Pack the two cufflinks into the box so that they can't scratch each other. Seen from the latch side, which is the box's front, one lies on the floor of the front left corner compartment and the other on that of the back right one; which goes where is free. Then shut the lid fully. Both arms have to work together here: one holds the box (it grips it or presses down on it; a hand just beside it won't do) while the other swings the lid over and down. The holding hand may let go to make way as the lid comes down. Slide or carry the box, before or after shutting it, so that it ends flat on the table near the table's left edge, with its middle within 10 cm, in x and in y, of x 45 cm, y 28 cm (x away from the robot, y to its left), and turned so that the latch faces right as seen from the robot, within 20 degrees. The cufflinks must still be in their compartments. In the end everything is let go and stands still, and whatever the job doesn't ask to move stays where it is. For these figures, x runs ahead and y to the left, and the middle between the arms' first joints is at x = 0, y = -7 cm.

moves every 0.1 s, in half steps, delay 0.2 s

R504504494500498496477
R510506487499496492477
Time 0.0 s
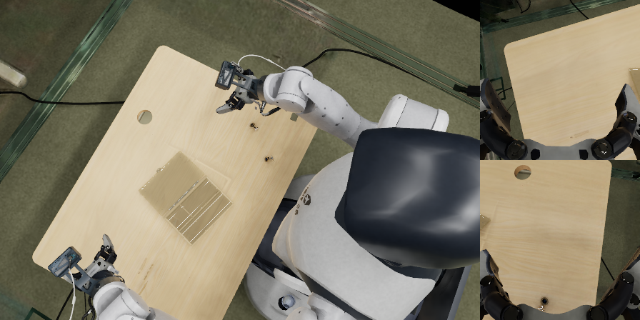C578 R483790362423559523530502595127e597784317 L396783248442557558570499571126e501763177

R520510476501492487462
R527514466500488480474
R534524454499486474462
R538524448500484470474
R522512466501488482485e509492535
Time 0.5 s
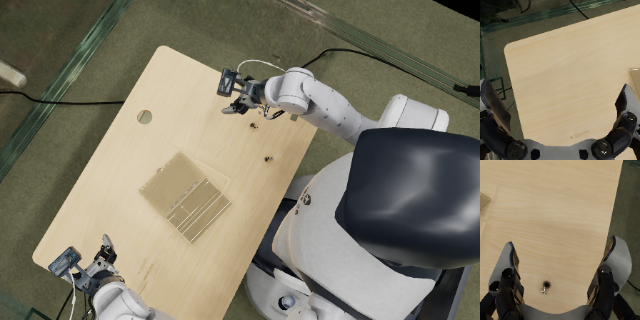C578 R489795355432571517523499597073e599784320 L396783248442557558570499571126e501763177

R520510467501488482475e511490545
R535522456501486473477
R522512466501488482486
R525514467500488480500e519438642
R535522456499486472500e507402685
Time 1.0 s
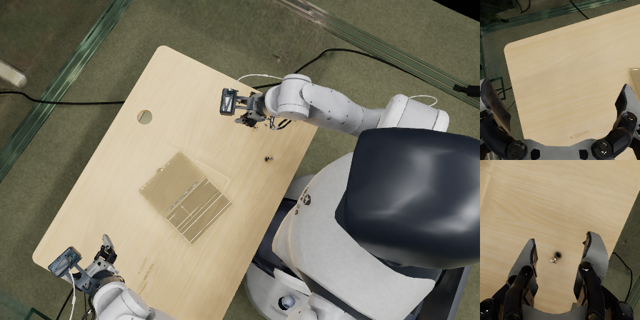C578 R497799345445583510512496599038e600781331 L396783248442557558570499571126e501763177

R530518478508488479500
R525516473506486480500
R536522453499484472500e458418593
R525514478503488481500
R523516479505488481500
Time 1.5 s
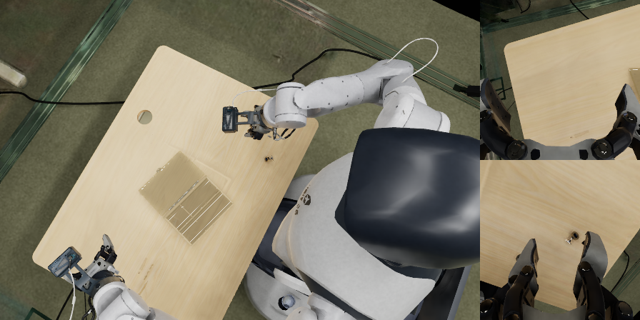C578 R506805333465593502499497600037e598764360 L396783248442557558570499571126e501763177

R536524458501486473500e438436552
R524516474503490481500
R519514483504490483500
R525518473502490479500
R524516470502490479500
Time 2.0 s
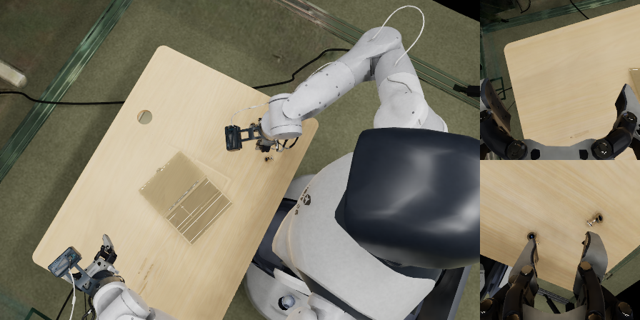C578 R512809327479598501490497599037e589751371 L396783248442557558570499571126e501763177

R512508484501494488500
R509506490500494491500
R513508485500494489500e474482505
R511508486500496491500
R509506490501496493500
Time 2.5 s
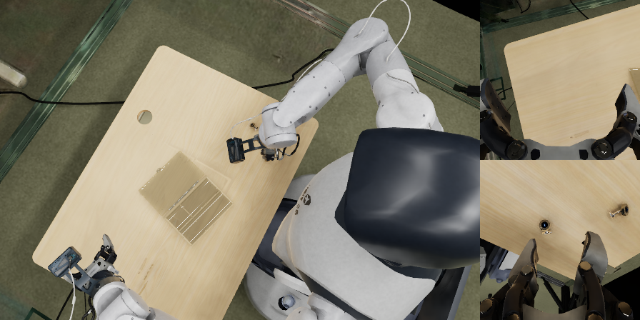C578 R518812321493600500483499599037e580746374 L396783248442557558570499571126e501763177

R509506490501496493500
R504504494
R504504494500498496500e478476505
R507506490499498494500e475474507
R505504496502498495500
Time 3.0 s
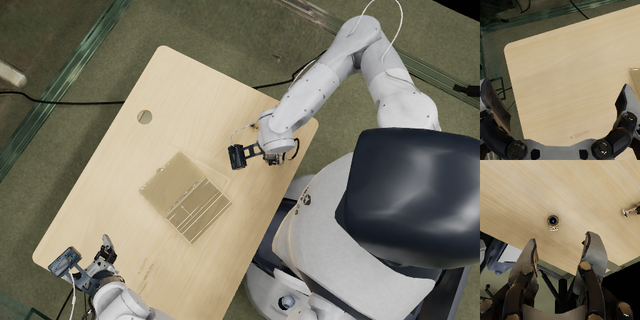C578 R520813318499600500480500598037e575743374 L396783248442557558570499571126e501763177

hold
hold
hold
hold
R497510499
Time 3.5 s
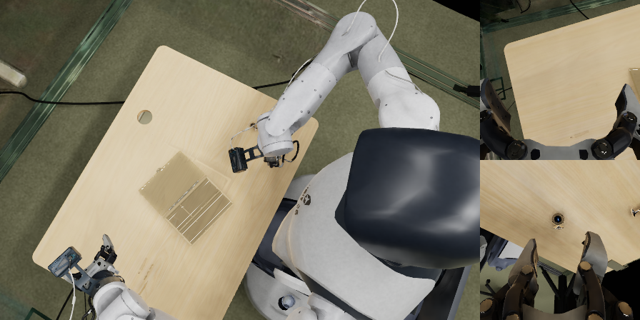C578 R521814317502600500479500598037e571741375 L396783248442557558570499571126e501763177

R497518499
R498536496
R500548496e486498498
R503548497e482492499
R500538504
R499524503
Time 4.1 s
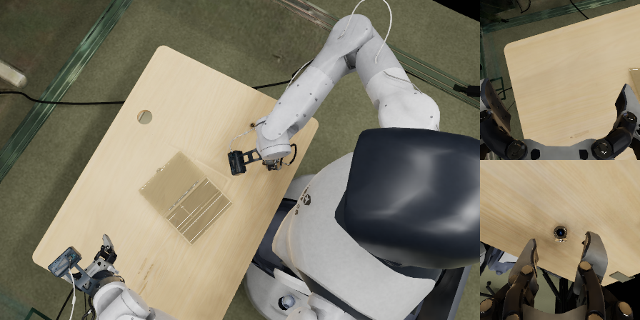C578 R520822316502600499479501598037e570742374 L396783248442557558570499571126e501763177

R502514499
R501506497500498500463
R501504497500498500463e494492501
R502502499500498500476e495490502
R501502502500500500485
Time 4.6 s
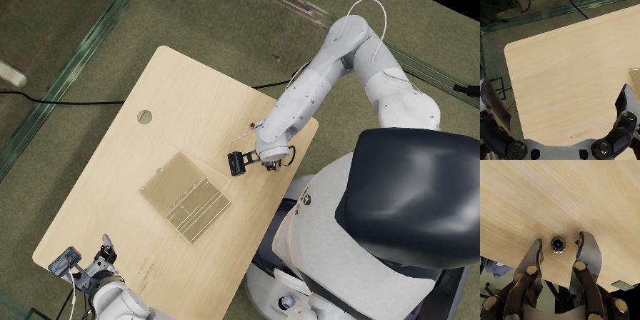C578 R520825316502600500479501598016e568741374 L396783248442557558570499571126e501763177

R501502502500500500485
R500502500500500500485
R500492500
R500482500
R486462489
R475450478
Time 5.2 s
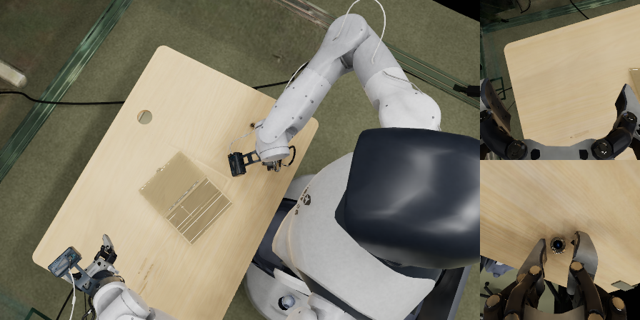C578 R521824317502600500478500598016e566739373 L396783248442557558570499571126e501763177

R452440460501498506490e436464489
R440438448501500506490e419458479
R434450450503498507490
R440466454502498505490
R444472453
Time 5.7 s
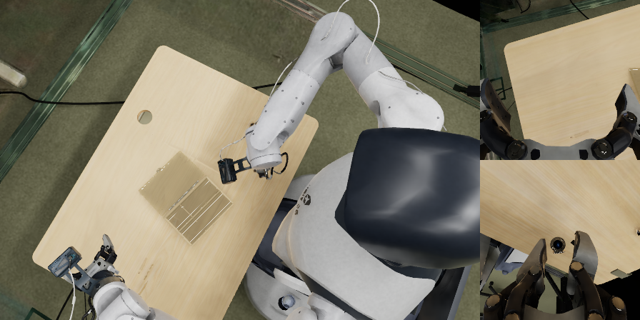C578 R512813308501600500479500598016e555734371 L396783248442557558570499571126e501763177

R443478451502500504490e434470459
R441484452502500505490e434466455
R441488456505500507490
R442494453
R444498448502500504490
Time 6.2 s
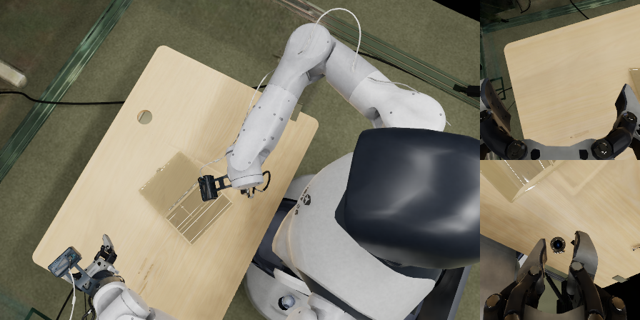C578 R498808296497600502478498598016e540730361 L396783248442557558570499571126e501763177

R442500449e452484445
R466502467e469478464
R460500474502500505490
R453502462
R444502448502500504490
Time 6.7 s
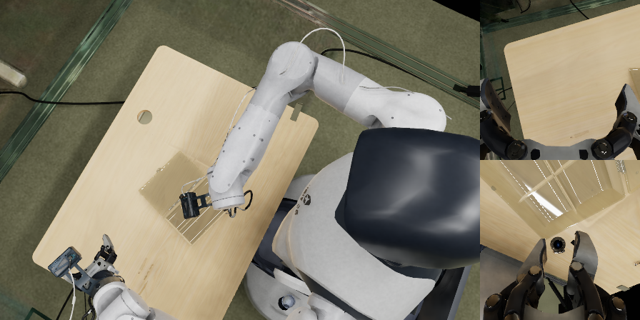C578 R486808285495600503479496598016e529727348 L396783248442557558570499571126e501763177

R466502467
R466502467501500502490e479486457
R455502457502498504490e474484441
R445500454502498505490
R464500472
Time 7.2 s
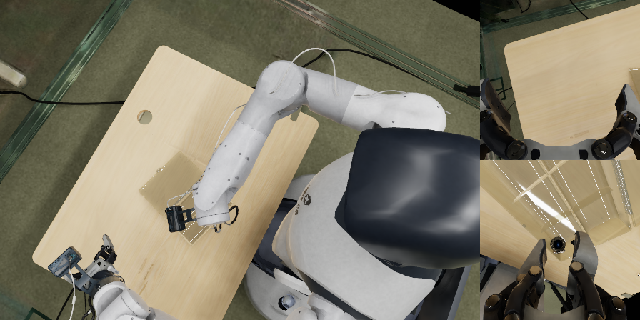C578 R476809275493600504479495598016e523727337 L396783248442557558570499571126e501763177

R472502477
R475502474501500502490
R477502473
R480502480
R483502486
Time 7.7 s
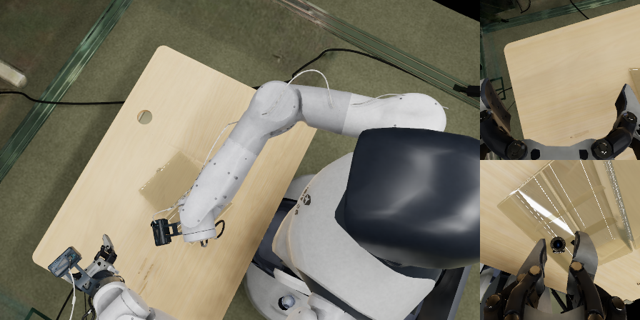C578 R467809267490599505479493597016e519726325 L396783248442557558570499571126e501763177

R488502488
R489502490e496488482
R489500490501500502490e496488482
R484498494
R487498490
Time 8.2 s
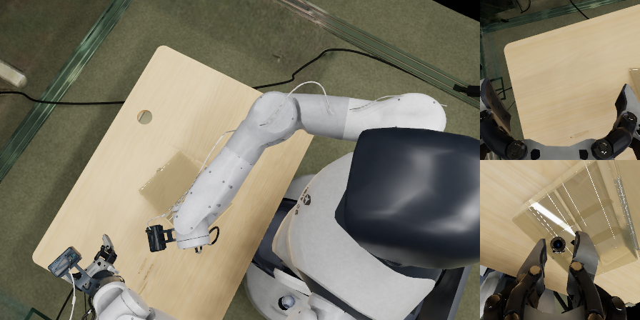C578 R464810264491599505479494598016e518726320 L396783248442557558570499571126e501763177

R490498493
R496500495
hold
hold
hold
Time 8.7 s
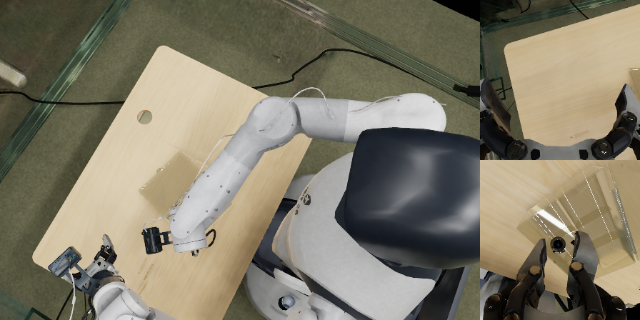C578 R462809263490599505479493598016e517725317 L396783248442557558570499571126e501763177

R501508497
R499516498
R499532498
R497542497
R499542498
R500536500
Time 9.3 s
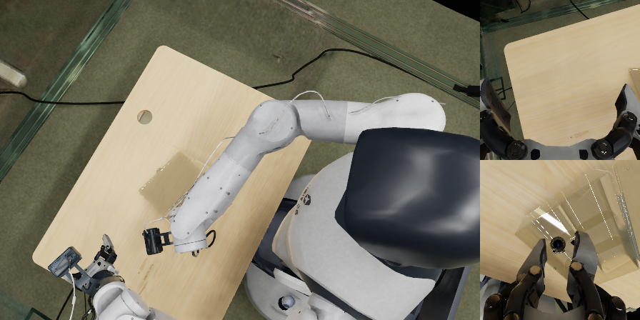C578 R461814263489599505479493597016e518727316 L396783248442557558570499571126e501763177

R500522500
R501512497
R499504498501498502514
R500502500501498502507
R500500500500500500505
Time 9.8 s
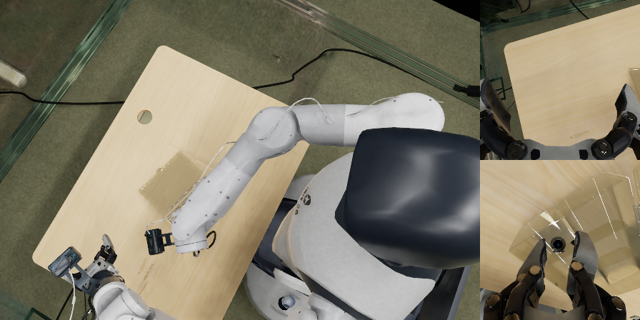C578 R461820263489599505479492597016e518731313 L396783248442557558570499571126e501763177

hold
hold
hold
R501490497
R501478497
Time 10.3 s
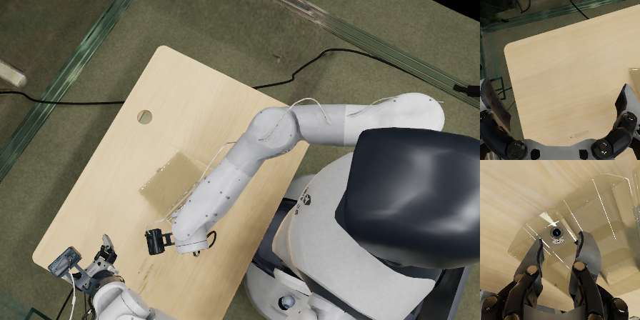C578 R461820263489599506479492597023e518731314 L396783248442557558570499571126e501763177

R502460505
R505448515498504501500
R514448536498512501505e502480558
R524452550497518499505
R533470560497522499507
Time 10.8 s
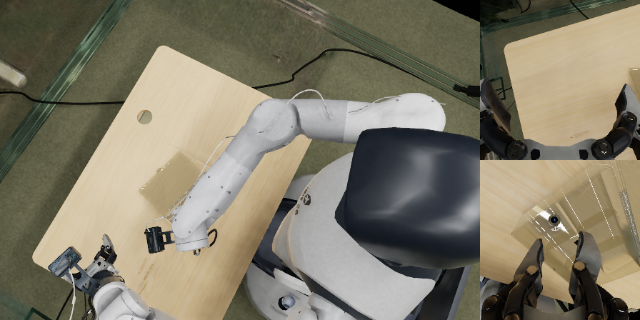C578 R463811266490599506482493598024e519728320 L396783248442557558570499571126e501763177

R536482561497522499500
R537492558497520499500
R535492559497520499500
R536494561497520497500
R534494566497522499500
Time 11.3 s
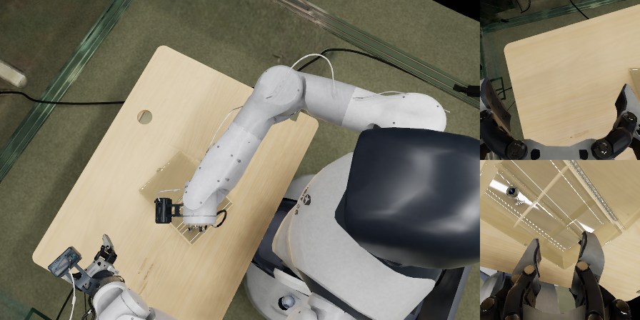C578 R471808279492600505500495600030e522724336 L396783248442557558570499571126e501763177

R533494584503526503506e517388538
R536496596504528500506e526412543
R535496589504522500500
R534498577502522499500
R538502566499522498500e535472544
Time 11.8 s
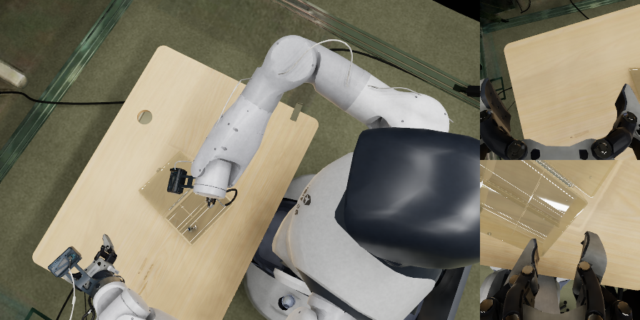C578 R481807296495600503522498598035e528707348 L396783248442557558570499571126e501763177

R537502569499522498500
R537504569499522498500
R538508566499522498500e544488544
R540508566499522498500
R538508566497522497500
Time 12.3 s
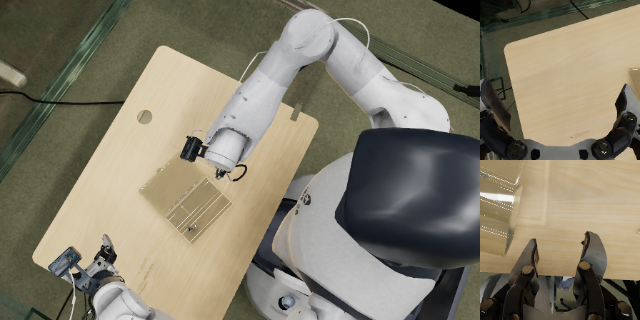C578 R490808310497600503539499592035e537703359 L396783248442557558570499571126e501763177

R538510566497524497500
R537510564497524499500e544484531
R539510564498522496500e542478525
R536508567499520498500
R533508560499520498500
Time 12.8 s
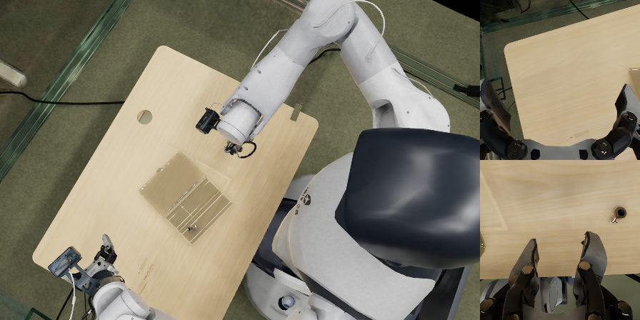C578 R499811326499600500557500582035e548702369 L396783248442557558570499571126e501763177

R523506538499514498500e521480508
R517504529500512500500e511472500
R515502533500510500500
R518502531499510498500
R511502526500508500500
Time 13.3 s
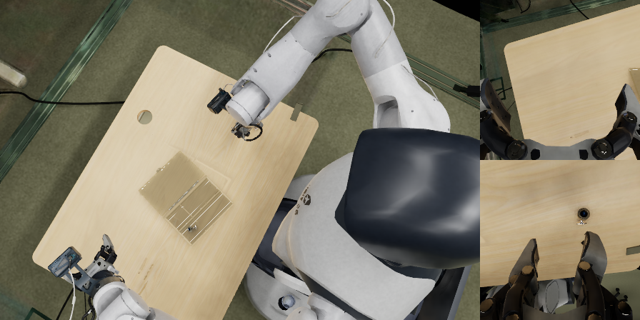C578 R506813338500600499568500573035e555698372 L396783248442557558570499571126e501763177

R507502521500506500500e498470490
R506500515e488462483
R504498520503504501500
R505500517
R508502514500506500500e496480491
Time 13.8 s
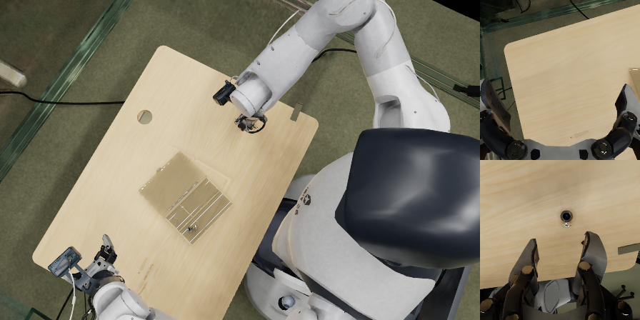C578 R508814342501600499572500570035e556694372 L396783248442557558570499571126e501763177

R508500514e492474486
R504498514
R502498505
hold
hold
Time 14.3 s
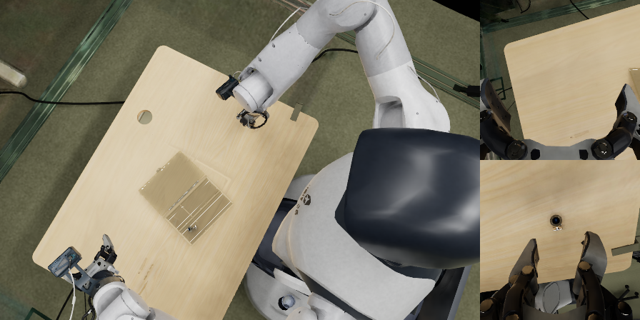C578 R510814345501600499573500568035e556692371 L396783248442557558570499571126e501763177

R497508499
R497518497
R495536498
R494546496e467524489
R497546497e468522488
R501540502
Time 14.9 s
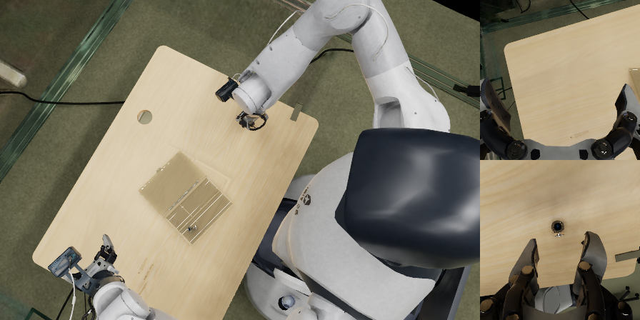C578 R509819344500600498573501568035e554694370 L396783248442557558570499571126e501763177

R501526502
R501514502
R498506501500502500464
R498504501500502500464
R498502501500500500477
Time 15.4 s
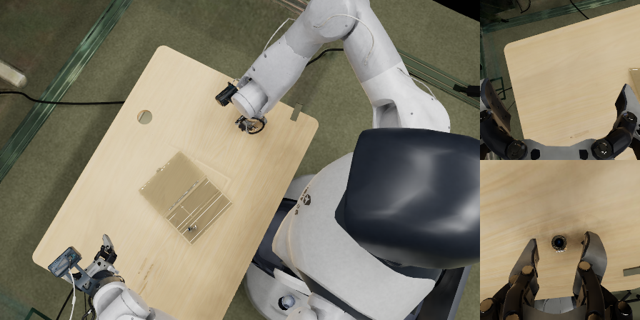C578 R509825344501600498574501568023e549698369 L396783248442557558570499571126e501763177

R498500501500500500485
R500500500500500500485
R501500502500500500485
R500490500
R500480500
R495464493503494501490
R489454485504488500490
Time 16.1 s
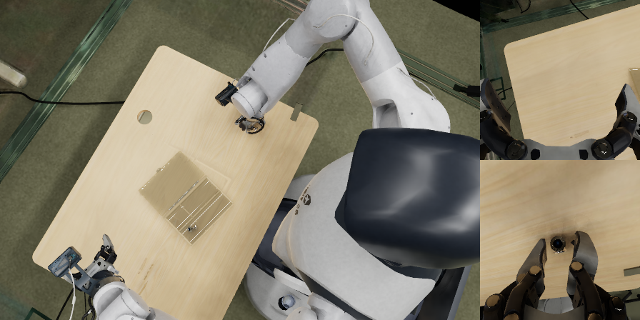C578 R508825344501600498574501568016e549697368 L396783248442557558570499571126e501763177

R479450472507476501490e480454469
R473450464508470503490
R470456456510464502490
R468460453512462501490
R467466451512460503490
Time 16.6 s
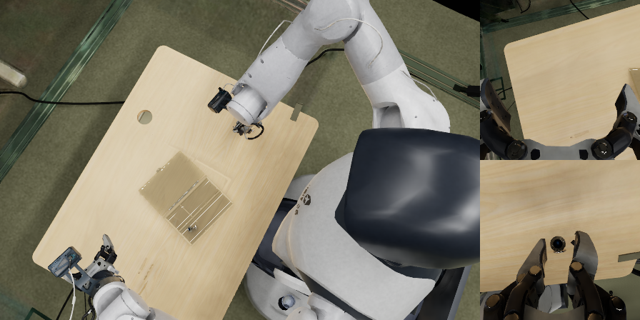C578 R505814338500600503561497579016e546689363 L396783248442557558570499571126e501763177

R467470451512460503490
R469478450512462501490e460470434
R467484451512462501490e461476432
R465492456512462503490
R465498454512462503490
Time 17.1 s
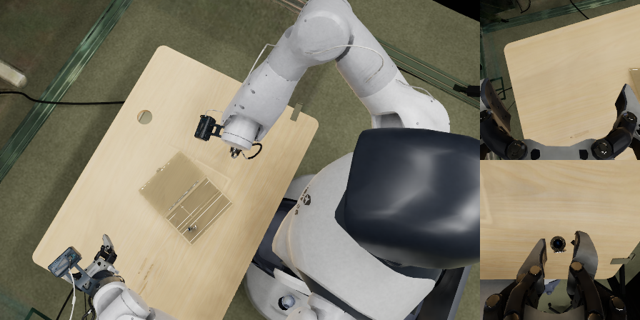C578 R497808326496599513531489595016e537682349 L396783248442557558570499571126e501763177

R466500452512462501490
R467502449512462501490
R467504449512462501490
R468504448510460502490
R467504451510460502490
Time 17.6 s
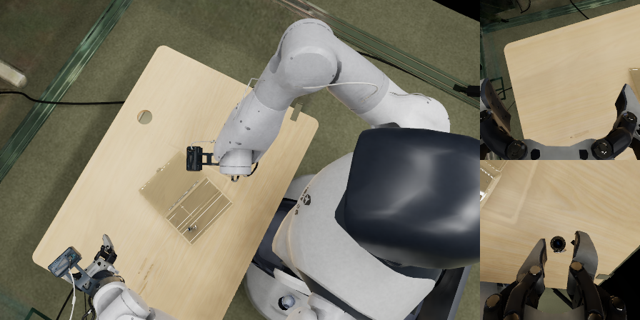C578 R488807315488597521498479598016e529681334 L396783248442557558570499571126e501763177

R468502453512462501490e482518464
R466502452512462503490e482524473
R468506446510464502490
R483504466506480499490
R483502472505482502490e491518495
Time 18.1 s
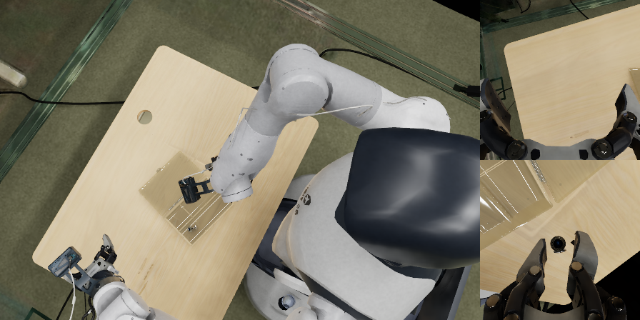C578 R479808302478594524462468587016e524684323 L396783248442557558570499571126e501763177

R479500472507478501490e490522502
R483504466504478500490
R488502479503486501490
R492502486503490501490
R490500487504488500490e495520513
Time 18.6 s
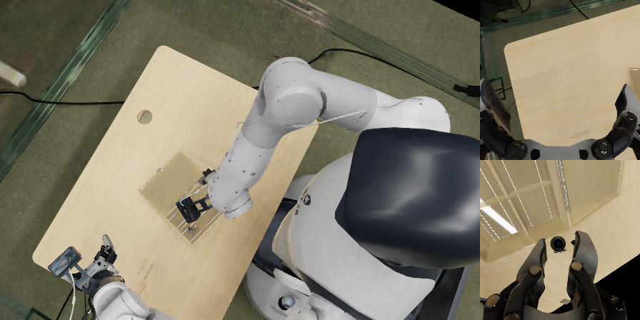C578 R475809296473593525449464578016e522687320 L396783248442557558570499571126e501763177

R490500487504488500490e493524518
R493504484500492500490
R494502485500492500490
R493500488503492501490
R491500489504492500490e496520511
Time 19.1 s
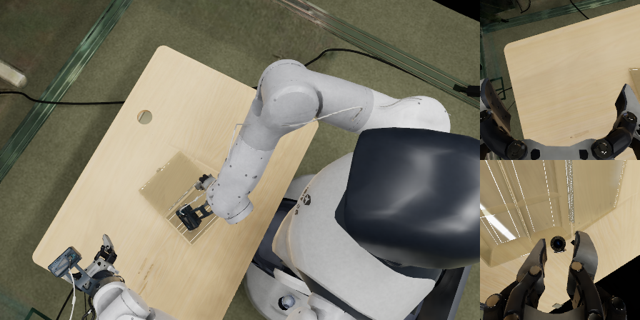C578 R473809293470592525443462573016e521690320 L396783248442557558570499571126e501763177

R494500492503494501490e495524519
R499502494
hold
hold
hold
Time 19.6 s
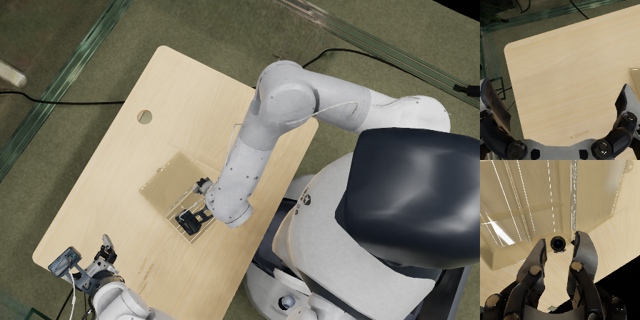C578 R471809291469592525439461569016e520693321 L396783248442557558570499571126e501763176

R503508501 L506502499498504501489
R502514499 L514504498497508499489
R503528501 L529510496496516500481
R500536500e491546515 L539514494494522501487
R503536501e493550518 L551518491491528500482
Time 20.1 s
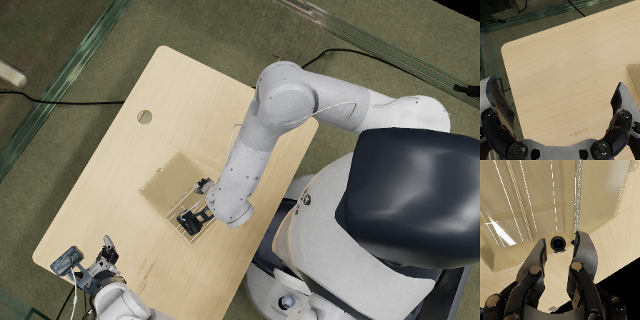C578 R472812291469592525439461569016e519696322 L399784248446558561575500566113e502762174

R505532498 L559520489489532500488
R501520497 L562522488487534501481
R496512502 L563522490487536499487
R496504500500502500514e499520513 L563522490488536499481
R498500501500502500507e501520517 L563524490488536499487
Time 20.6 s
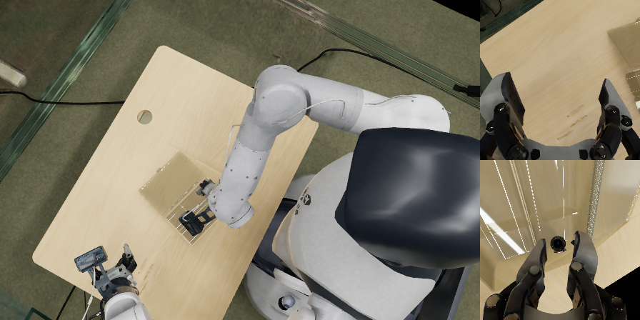C578 R472818291469592525439461569016e518702324 L412788247463563568589504544089e505759166

R499490498 L566524491489536500481
R499478498 L564522491487536501487e495456454
R496462506498502501504 L566524491488536499481e487448451
R495450513494504501500 L567526488487536499486
R491450524487508499507e522482565 L568526490487536499481
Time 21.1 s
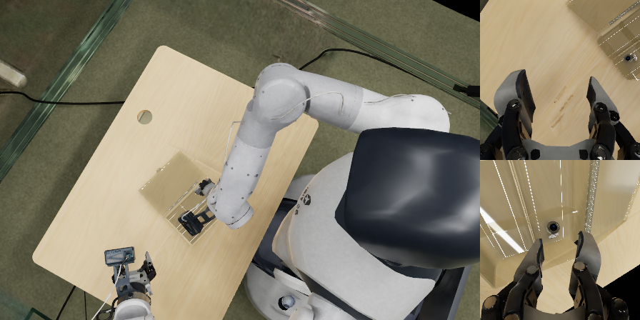C578 R472816291469592525440461570023e519703327 L428793245485570570599508513062e505752158

R490454531480512500505e530490578 L567524492488536499487e485456472
R488468542473520499508 L566522491488536499482e474434466
R488478547469520498506 L567526488487538499487
R483484556470522500509 L566526497487538499490
R485486555469522498506 L563526505487538499500
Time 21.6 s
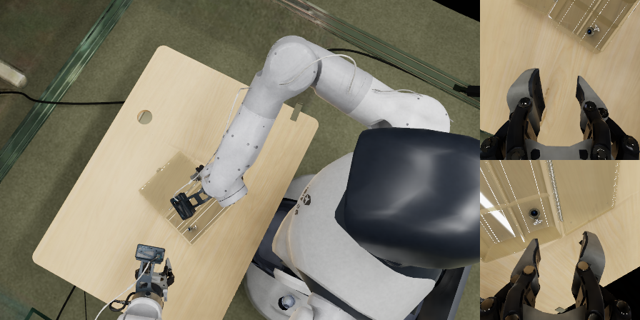C578 R470806300472596511449476583034e527700344 L447799242510577563597507477032e499739151

R488488551467522499509 L560526522487538499500
R483488556467524499506 L558528533487538499500
R486490552471522500508 L551524541489534500495
R486490543476518500505e541528543 L539520540492528501495
R490492533480514500500e532526532 L531518536494524501500
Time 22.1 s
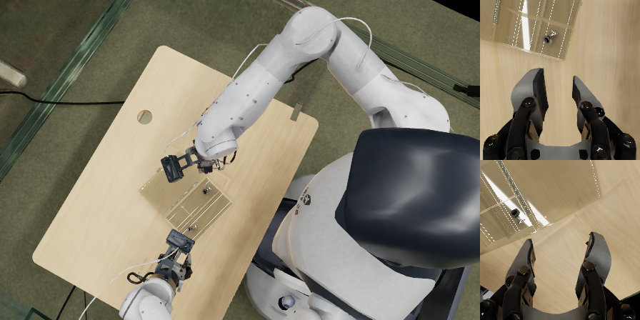C578 R467803311473596491464499593045e537703360 L460805247526583550587503450028e488728152

R492496521488510499500 L519510522496514500500e466484528
R494496516491508500500 L512508517496510500500
R495496513489506500500 L512510517496512500500
R495498518489506500500 L517510519497512499500
R494498516491506500500 L513506514498510501500
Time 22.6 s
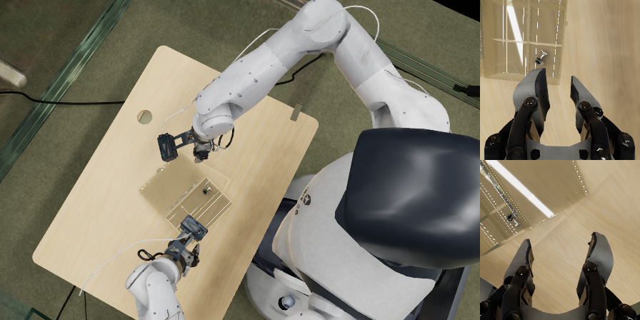C578 R465801318473594480474512596049e544708366 L467809254534585541577500436024e479726160

R495496513493506499500 L509506511498508501500
R495498509496504500500 L507504510
R497498508496504500500 L508504508497506499500
R497498508494504501500 L509506509497506499500e480482520
R496496511494504501500 L509504511497506499500e481482521
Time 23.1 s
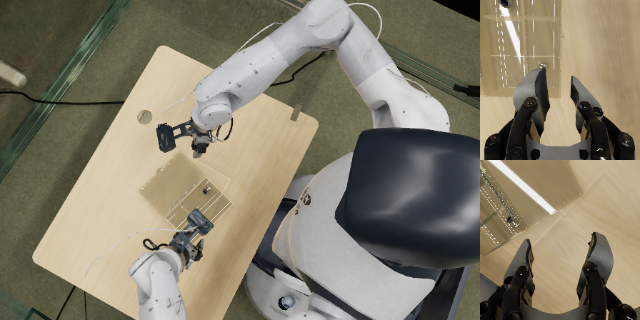C578 R464801320472593476478518596049e546709368 L469810257536586537573499431024e476725164

R497498508 L505504507
R497500503
hold
hold
hold
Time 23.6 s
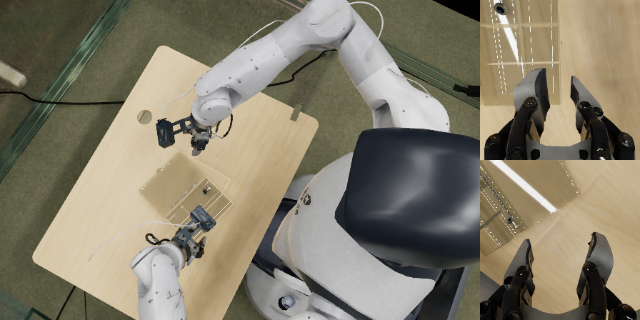C578 R464801321472592475479520596049e547709369 L470811258538586535571498429024e473723167

hold
L500508500
L498516501
L500532500
L502542499e490500517
R499500498496504500500 L503542497e488494518
R497500497493506499500 L500536496
R491500500485512500500 L501522497500502500488
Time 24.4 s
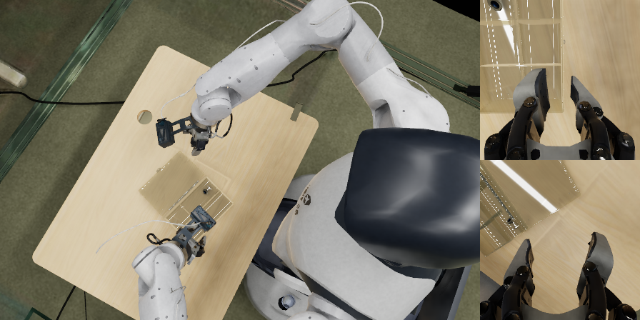C578 R464801321472592474480521596049e547710369 L470817259537586536571498430024e472724169

R488500497478516501500 L502512499500500500488
R486502498473520499505 L502506499500500500480e491484509
R482500495469522498505 L502504499500500500486e489478509
R481500497469524498500 L499500498498502501494
R483502496469524498500 L500502496
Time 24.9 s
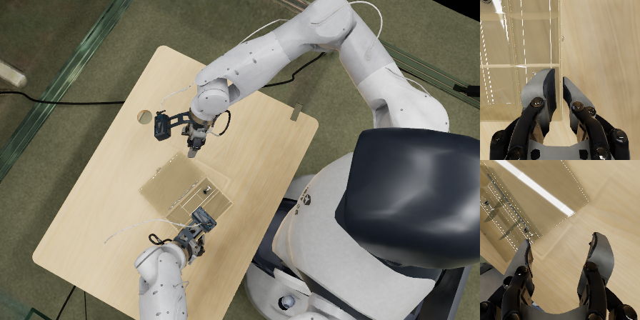C578 R461800318468585459494541591052e549715371 L470821259537586536571499429002e471723171

R482502495467522499500 L504502498500496500500
R483502496467522499500 L506502499500490500500
R482502499469524498500 L512502501501480502499e501484488
R483504496469524498500e519548503 L514500502501474502499e505484482
R482504495467524499505e518548501 L520500500502474504499
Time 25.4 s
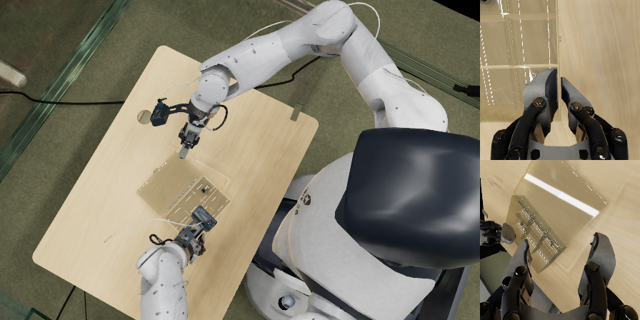C578 R456800316459573445509563577053e552723372 L470821259535586538575499434002e471722171

R484504494466524497505 L519500503505472507499
R485510496471520498500 L522500501507478512499
R486516498473520499500 L520500500509486516499
R489530496478516499500 L516500497511494515499
R494536492484512498500 L514500496509500511499
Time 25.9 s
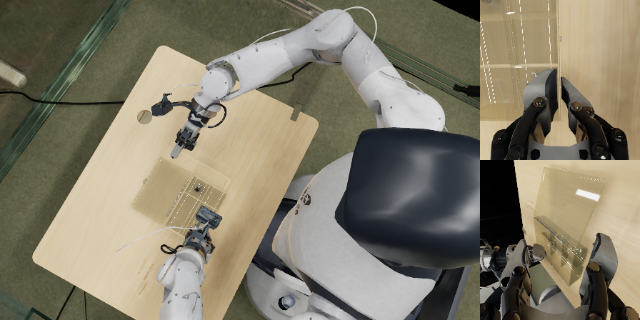C578 R451800314448556435523582553057e555732371 L473822261518586548587509452002e473720165

R495530493490508498500 L509500496506500508499
R498524495493504499500 L504498500502500505499
R497520497496504500500e502524490 L503498501
R499520498496504500500e503522492 L501498502503500503499
R501518497
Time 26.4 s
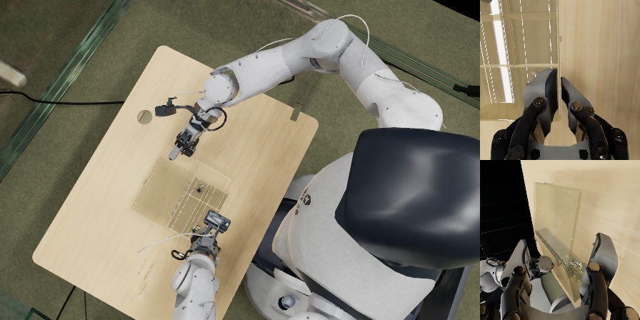C578 R450806312443549434527587541057e555739369 L474822260510585552587518454002e476720162

R499516498497502499500 L504498498
R498516496
R498516496497502499500
R499512498
R500506500
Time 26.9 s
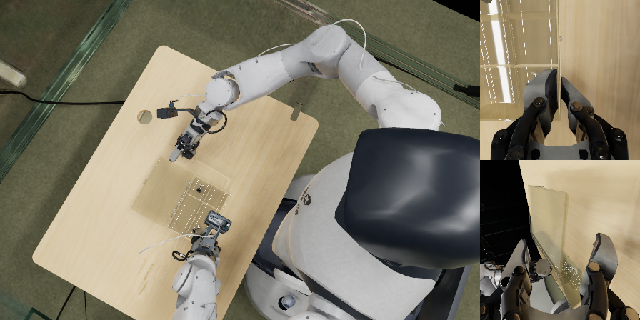C578 R449810311442547434529588538057e555742367 L475822260509584553587520454002e476720161

hold
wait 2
R498500495
R495500489
R490500478
R487502471
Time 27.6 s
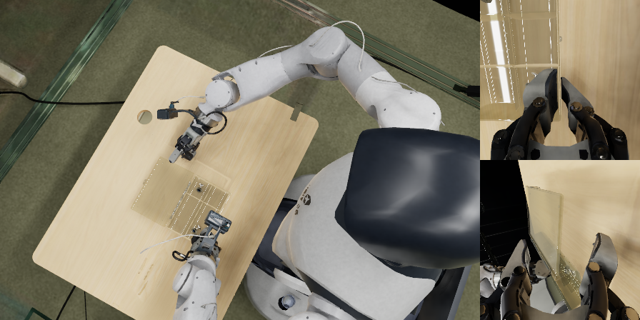C578 R449811310442547434529588537057e554743366 L474822260509584553587520454002e476720161

R484502468502498504493
R484502470505496507493
R487502481511492510488
R491504491515488513492
R491500504517486519492 L498500501498500495499
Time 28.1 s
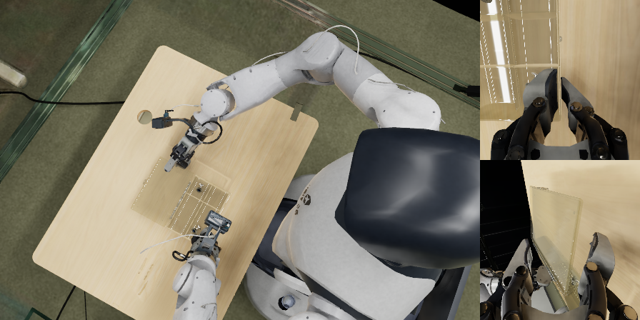C578 R445811304441546433525588540050e551744364 L474822260509584553587520454002e476720161

R492496508520486522500 L499500503494500492499
R496490511523484523500 L494498507493500490499
R499484507522482525500e505494507 L493496505494500487499
R501476502522482525500e509492509 L492496506494500487499
R502470499522484525500 L492498506493500488499
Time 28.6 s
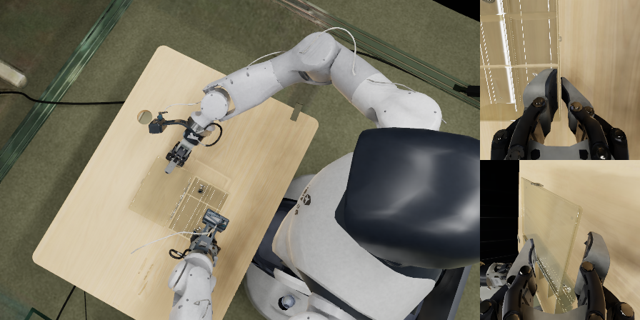C578 R444811304442547434503582556041e549742363 L475822260515585550588512454002e475720163

R507466497522480525500 L492498506493502488499
R509466496522480525500 L491498504493502490499
R512470497522480525494 L493500503495500493499
R515470495522478525494 L495500502
R518472496521478523493
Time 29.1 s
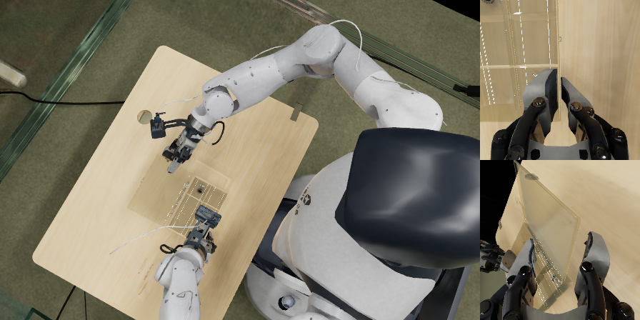C578 R445805305442548434476567570040e551739366 L474821260524586545588500453002e473720166

R518474496521478523500
R520478496522478525495e517492514
R523478497520478526500e519494513
R525478493518478525500
R527482492519478524500
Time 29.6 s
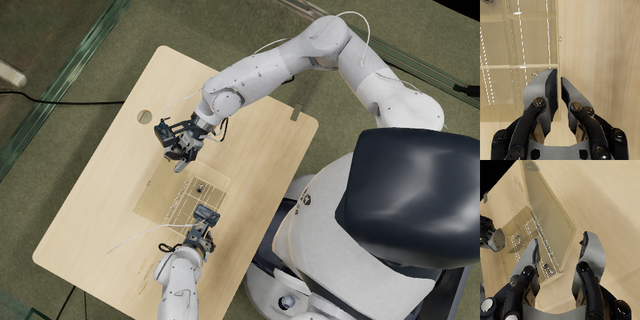C578 R449799304445548432449544573032e554734370 L474821261525586545588499453002e472720167

R529484492519478524495
R531486491520478526495
R531488491520478526500
R532490488519478524500
R532492488519478524500
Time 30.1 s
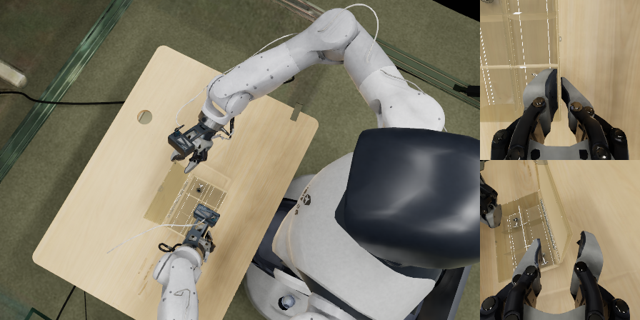C578 R456795302447548430428517567027e558732373 L474821261525586545588499453002e472720167

R534494487519476524500e521504508
R533498485518476525500e522508506 L500500500499500498519
R531500482516478526500 L500500500499500498518
R531506482514480522500 L500490500502500499515
R530508484514480522500 L502480499
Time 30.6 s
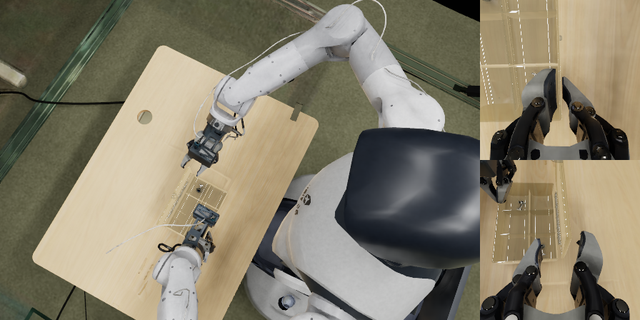C578 R464794299451548428414485549026e562732375 L473821260525586544588498453016e472720167

R527510486513482520504 L502468490500506500506
R526512484513484519500 L505462482498510501505
R524512485513482519505 L513462470497518503508
R524514485513482519500 L520466461495524504506
R522516486512482521500 L526478456493532505513
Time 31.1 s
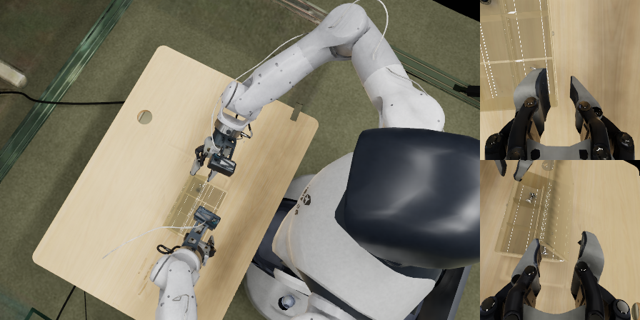C578 R470796295454549425412464531030e564732376 L475815256528587541585498447025e473717164

R522516486512482521500 L530488454494536507511
R522520486512482521505 L529492467493538505517
R521520484512480521505 L525494478493538505512
R521524484513482520508 L518496496496538506519
R520526485512484521505e503516497 L519500505498538505513
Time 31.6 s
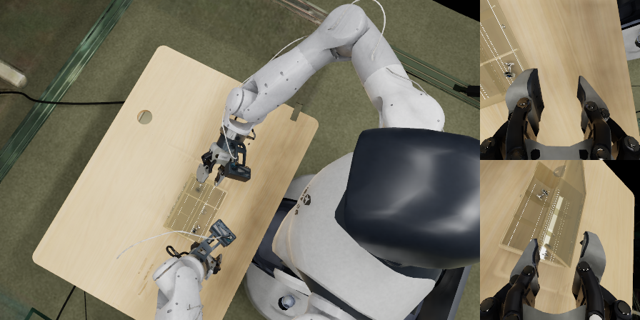C578 R474799292457548424417446513034e564733375 L480812247532591527566499425043e475713162

R520528487512484521500e505518498 L516500511498538505519
R519528489511486519500 L513500510496538506513e472486545
R515522500506492515500 L513500510496540506519e467472554
R517520504505494511500 L511500506494540507513
R517512519502496505500 L512502508496538506518
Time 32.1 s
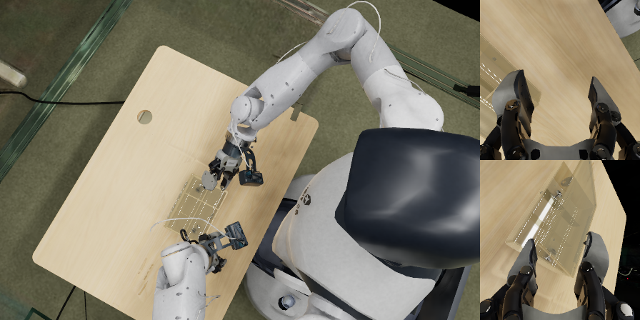C578 R478805289459548423427431496040e565735375 L484812248533593513537500407070e470713169

R519504529 L513504514497540508512
R519494548502502499510 L516506521496540506517e474472575
R522486556501504497510 L517506529498540505511
R523476562496506491516 L514506531500536504517
R522472565493508488511 L516508532499534503512
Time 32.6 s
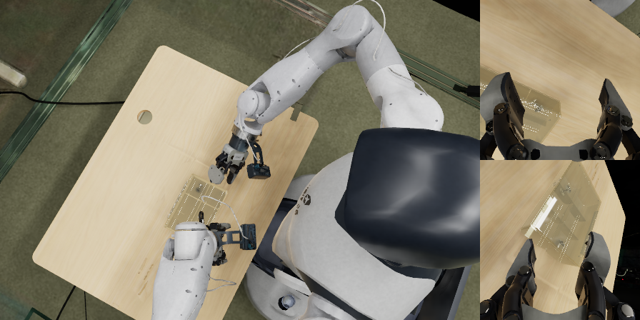C578 R483806295459548423429430494046e570734377 L487813252529596499502499400095e463706185

R513476555496508491507 L513506525499526503508e491468574
R513474553494510487512 L512504521499520503500e495460572
R513468553490510483511 L504504514497520503500
R508470558491512484507 L506504515499518503500
R501482537496508491500e525498502 L504502509500510500500
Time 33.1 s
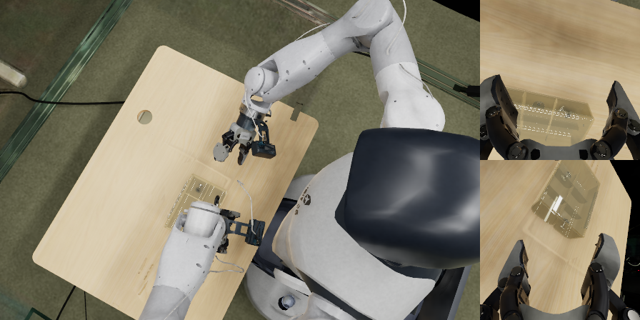C578 R488801309460548422421439503065e580729380 L490815260526596493477499403109e461701202

R502486530497506493500e521502502 L504502505500506500500e505466541
R506488528496506491500 L502502504e508458547
R506488533496506491500 L496500500497506503500
R502488525498506495500 L497502499
R501490522498506496500 L502500504500504500500
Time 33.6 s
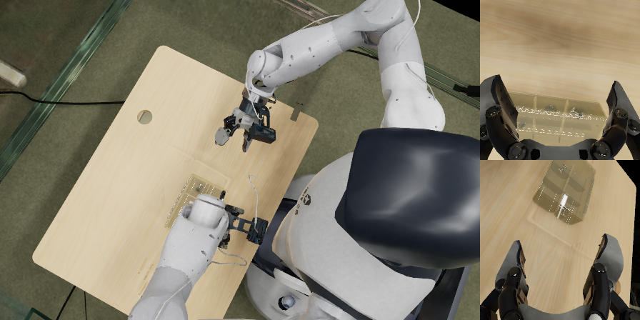C578 R490797318460548422415448511069e585727381 L491815262524597491470499405109e462696211

R503492516498502496500 Le509474531
R501490513498502496500 Le511468535
R498492516498504496500 L496500495
R501492517498504496500 L498500496
R501494517
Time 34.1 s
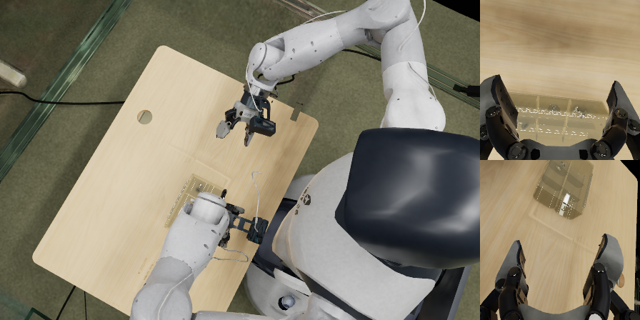C578 R491795321460548422414452515069e587726381 L491815263524597491468499405109e463691216

R500494511 Le505486517
R498498505 Le505486517
L497500497
hold
hold
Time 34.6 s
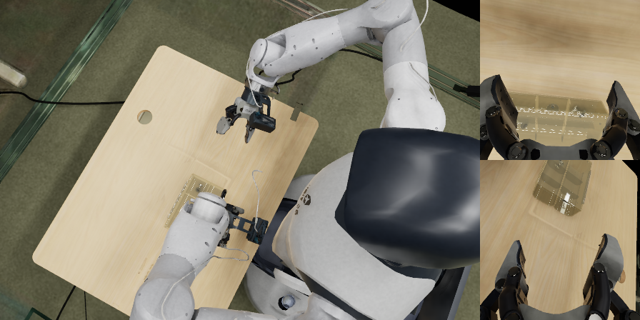C578 R491794324459548423413453517069e588726381 L491815263523597490468498405109e464690218

hold
hold
hold
hold
hold
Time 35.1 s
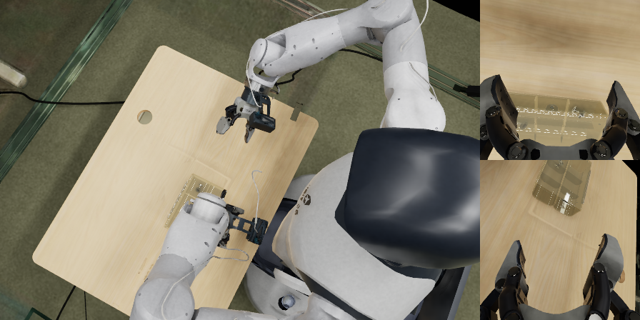C578 R491794324459548423413453517069e588726381 L491815263524597490468498405109e464690219

hold
L499506503500504500500
L498510505500510500500
L495520509501518502500
L492528512502526504500
L488534516500528504500e514514551
L485536520500528504500e515516550
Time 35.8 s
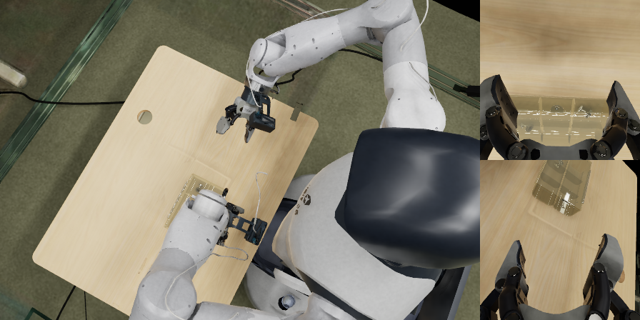C578 R491794324459549423413453517069e588726381 L490818264522597489459499409109e465691222

L477528523501516502500
L477520523
L469512529501486502500
L471508534501474502500
L468504541501466502500
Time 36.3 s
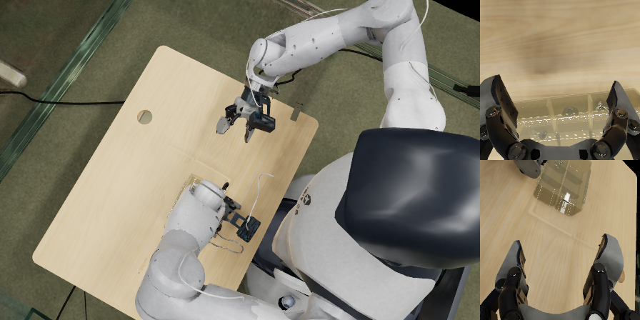C578 R491794324459549423413453516069e588726381 L485824270519597487447498415109e467694231

L465502544501462502500
L461500541501460502500
L460500539500460500500
L456500535500460500500
L454502534501460502500
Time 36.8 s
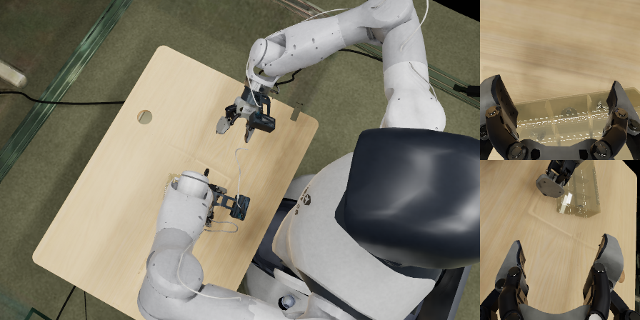C578 R491794324459549423413453516069e588726381 L477825280522597493480497402109e466700230

L451502528501460502500
L450502526502460499500e502508505
L448500521500458500500e503502507
L441502515500460504500
L441502511499462503500
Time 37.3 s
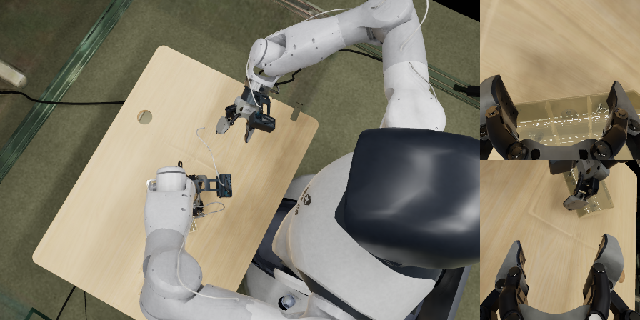C578 R491794324459549423413453516069e588726381 L465825287523597502516498401109e466704230

L446502506500460500500
L443500505501460502500
L444502501498460501500e500504500
L444502496498460501500e501502502
L441502489499462503500
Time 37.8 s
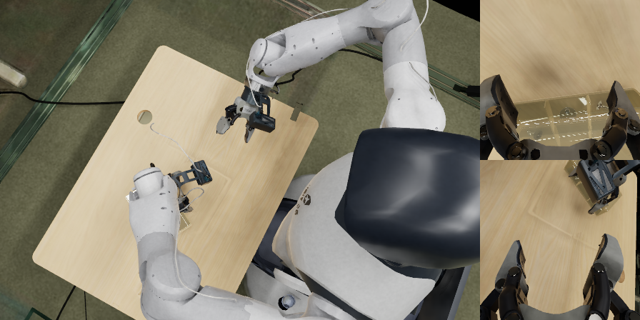C578 R491794324459549423413453516069e588726381 L453825289521597509547498412109e465707229

L443502486499460503500
L445502480498460501500
L450502472500468500500
L449502459500474500500
L452502445500484500500
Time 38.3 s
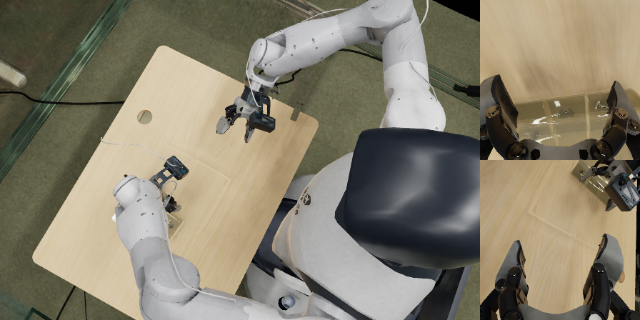C578 R491794324459549423413453516069e588726381 L439824286516597516576498435109e464708226

L456502434498492501500
L473502453
L476502451
L471500445
L471502445
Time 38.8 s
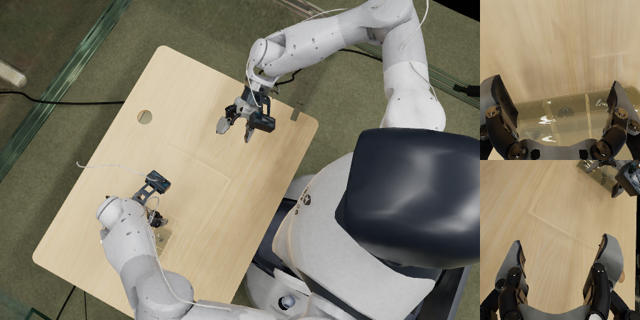C578 R491794324459549423413453516069e588726381 L431825275515597517580498440109e463708219

L473500449
L471500445e496490482
L470500441e497490484
L471500449
L482500469
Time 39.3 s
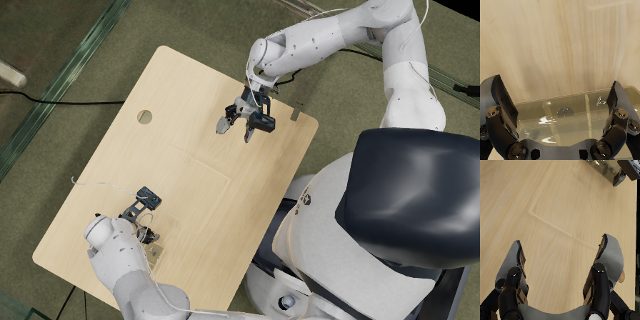C578 R491794324459549423413453516069e588726381 L424825261515597517580498440109e461707214

L488502479
L501502493
L505502502
L510486513
L514470522e502464514
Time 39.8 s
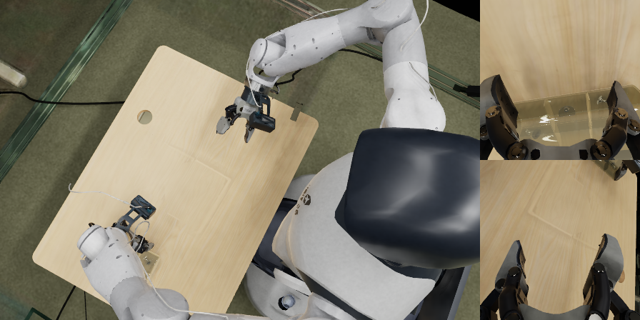C578 R491794324459549423413453516069e588726381 L422825258515598516581498441109e461705212

L514440527e503442507
L510422517
L505414511
L503418507
L503438503
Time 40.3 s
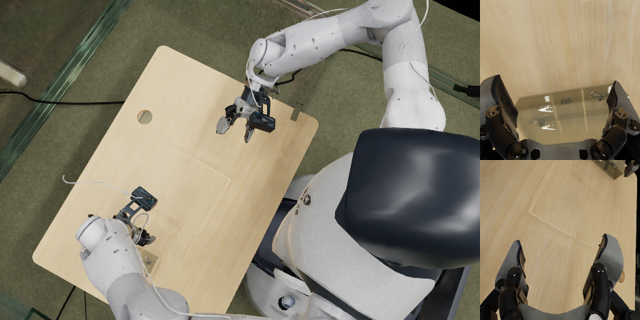C578 R491794324459549423413453516069e588726381 L424812263515598516581498441109e462696213

L503458501
L501482497
L500494496e502488505
L500500496e502492505
hold
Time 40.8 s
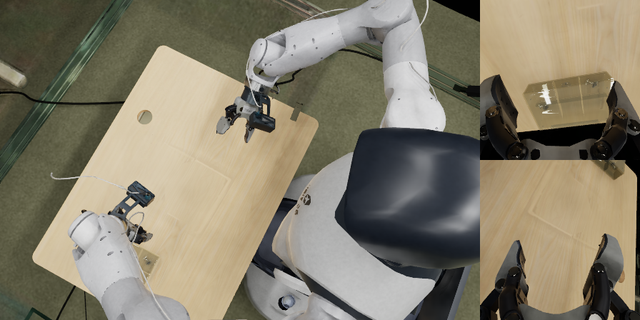C578 R491794324459549423413453516069e588726381 L425801264515597517581498441109e463688211

hold
hold
hold
hold
hold
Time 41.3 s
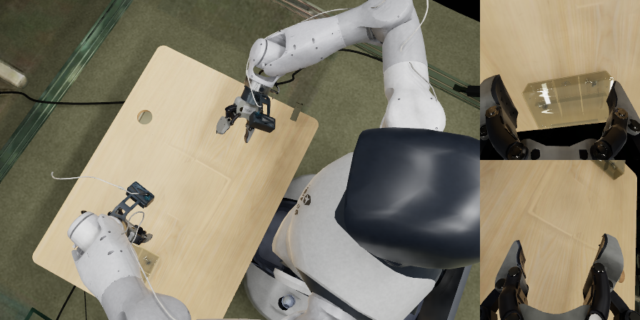C578 R491794324459549423413453516069e588726381 L425801264515598516581498441109e463687212

hold
hold
hold
hold
hold
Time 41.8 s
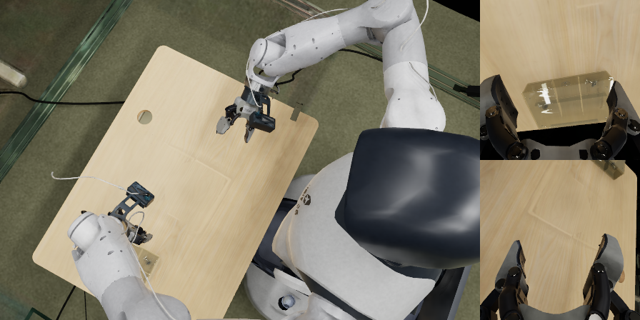C578 R491794324459549423413453516069e588726381 L425801264515598516581498441109e463687212

hold
hold
hold
hold
hold
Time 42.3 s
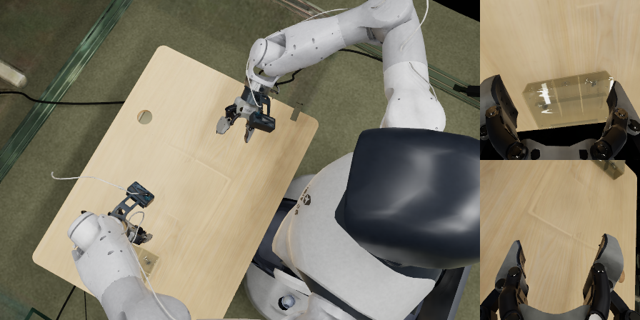C578 R491794324459549423413453516069e588726381 L425801264515598516581498441109e463687212

done
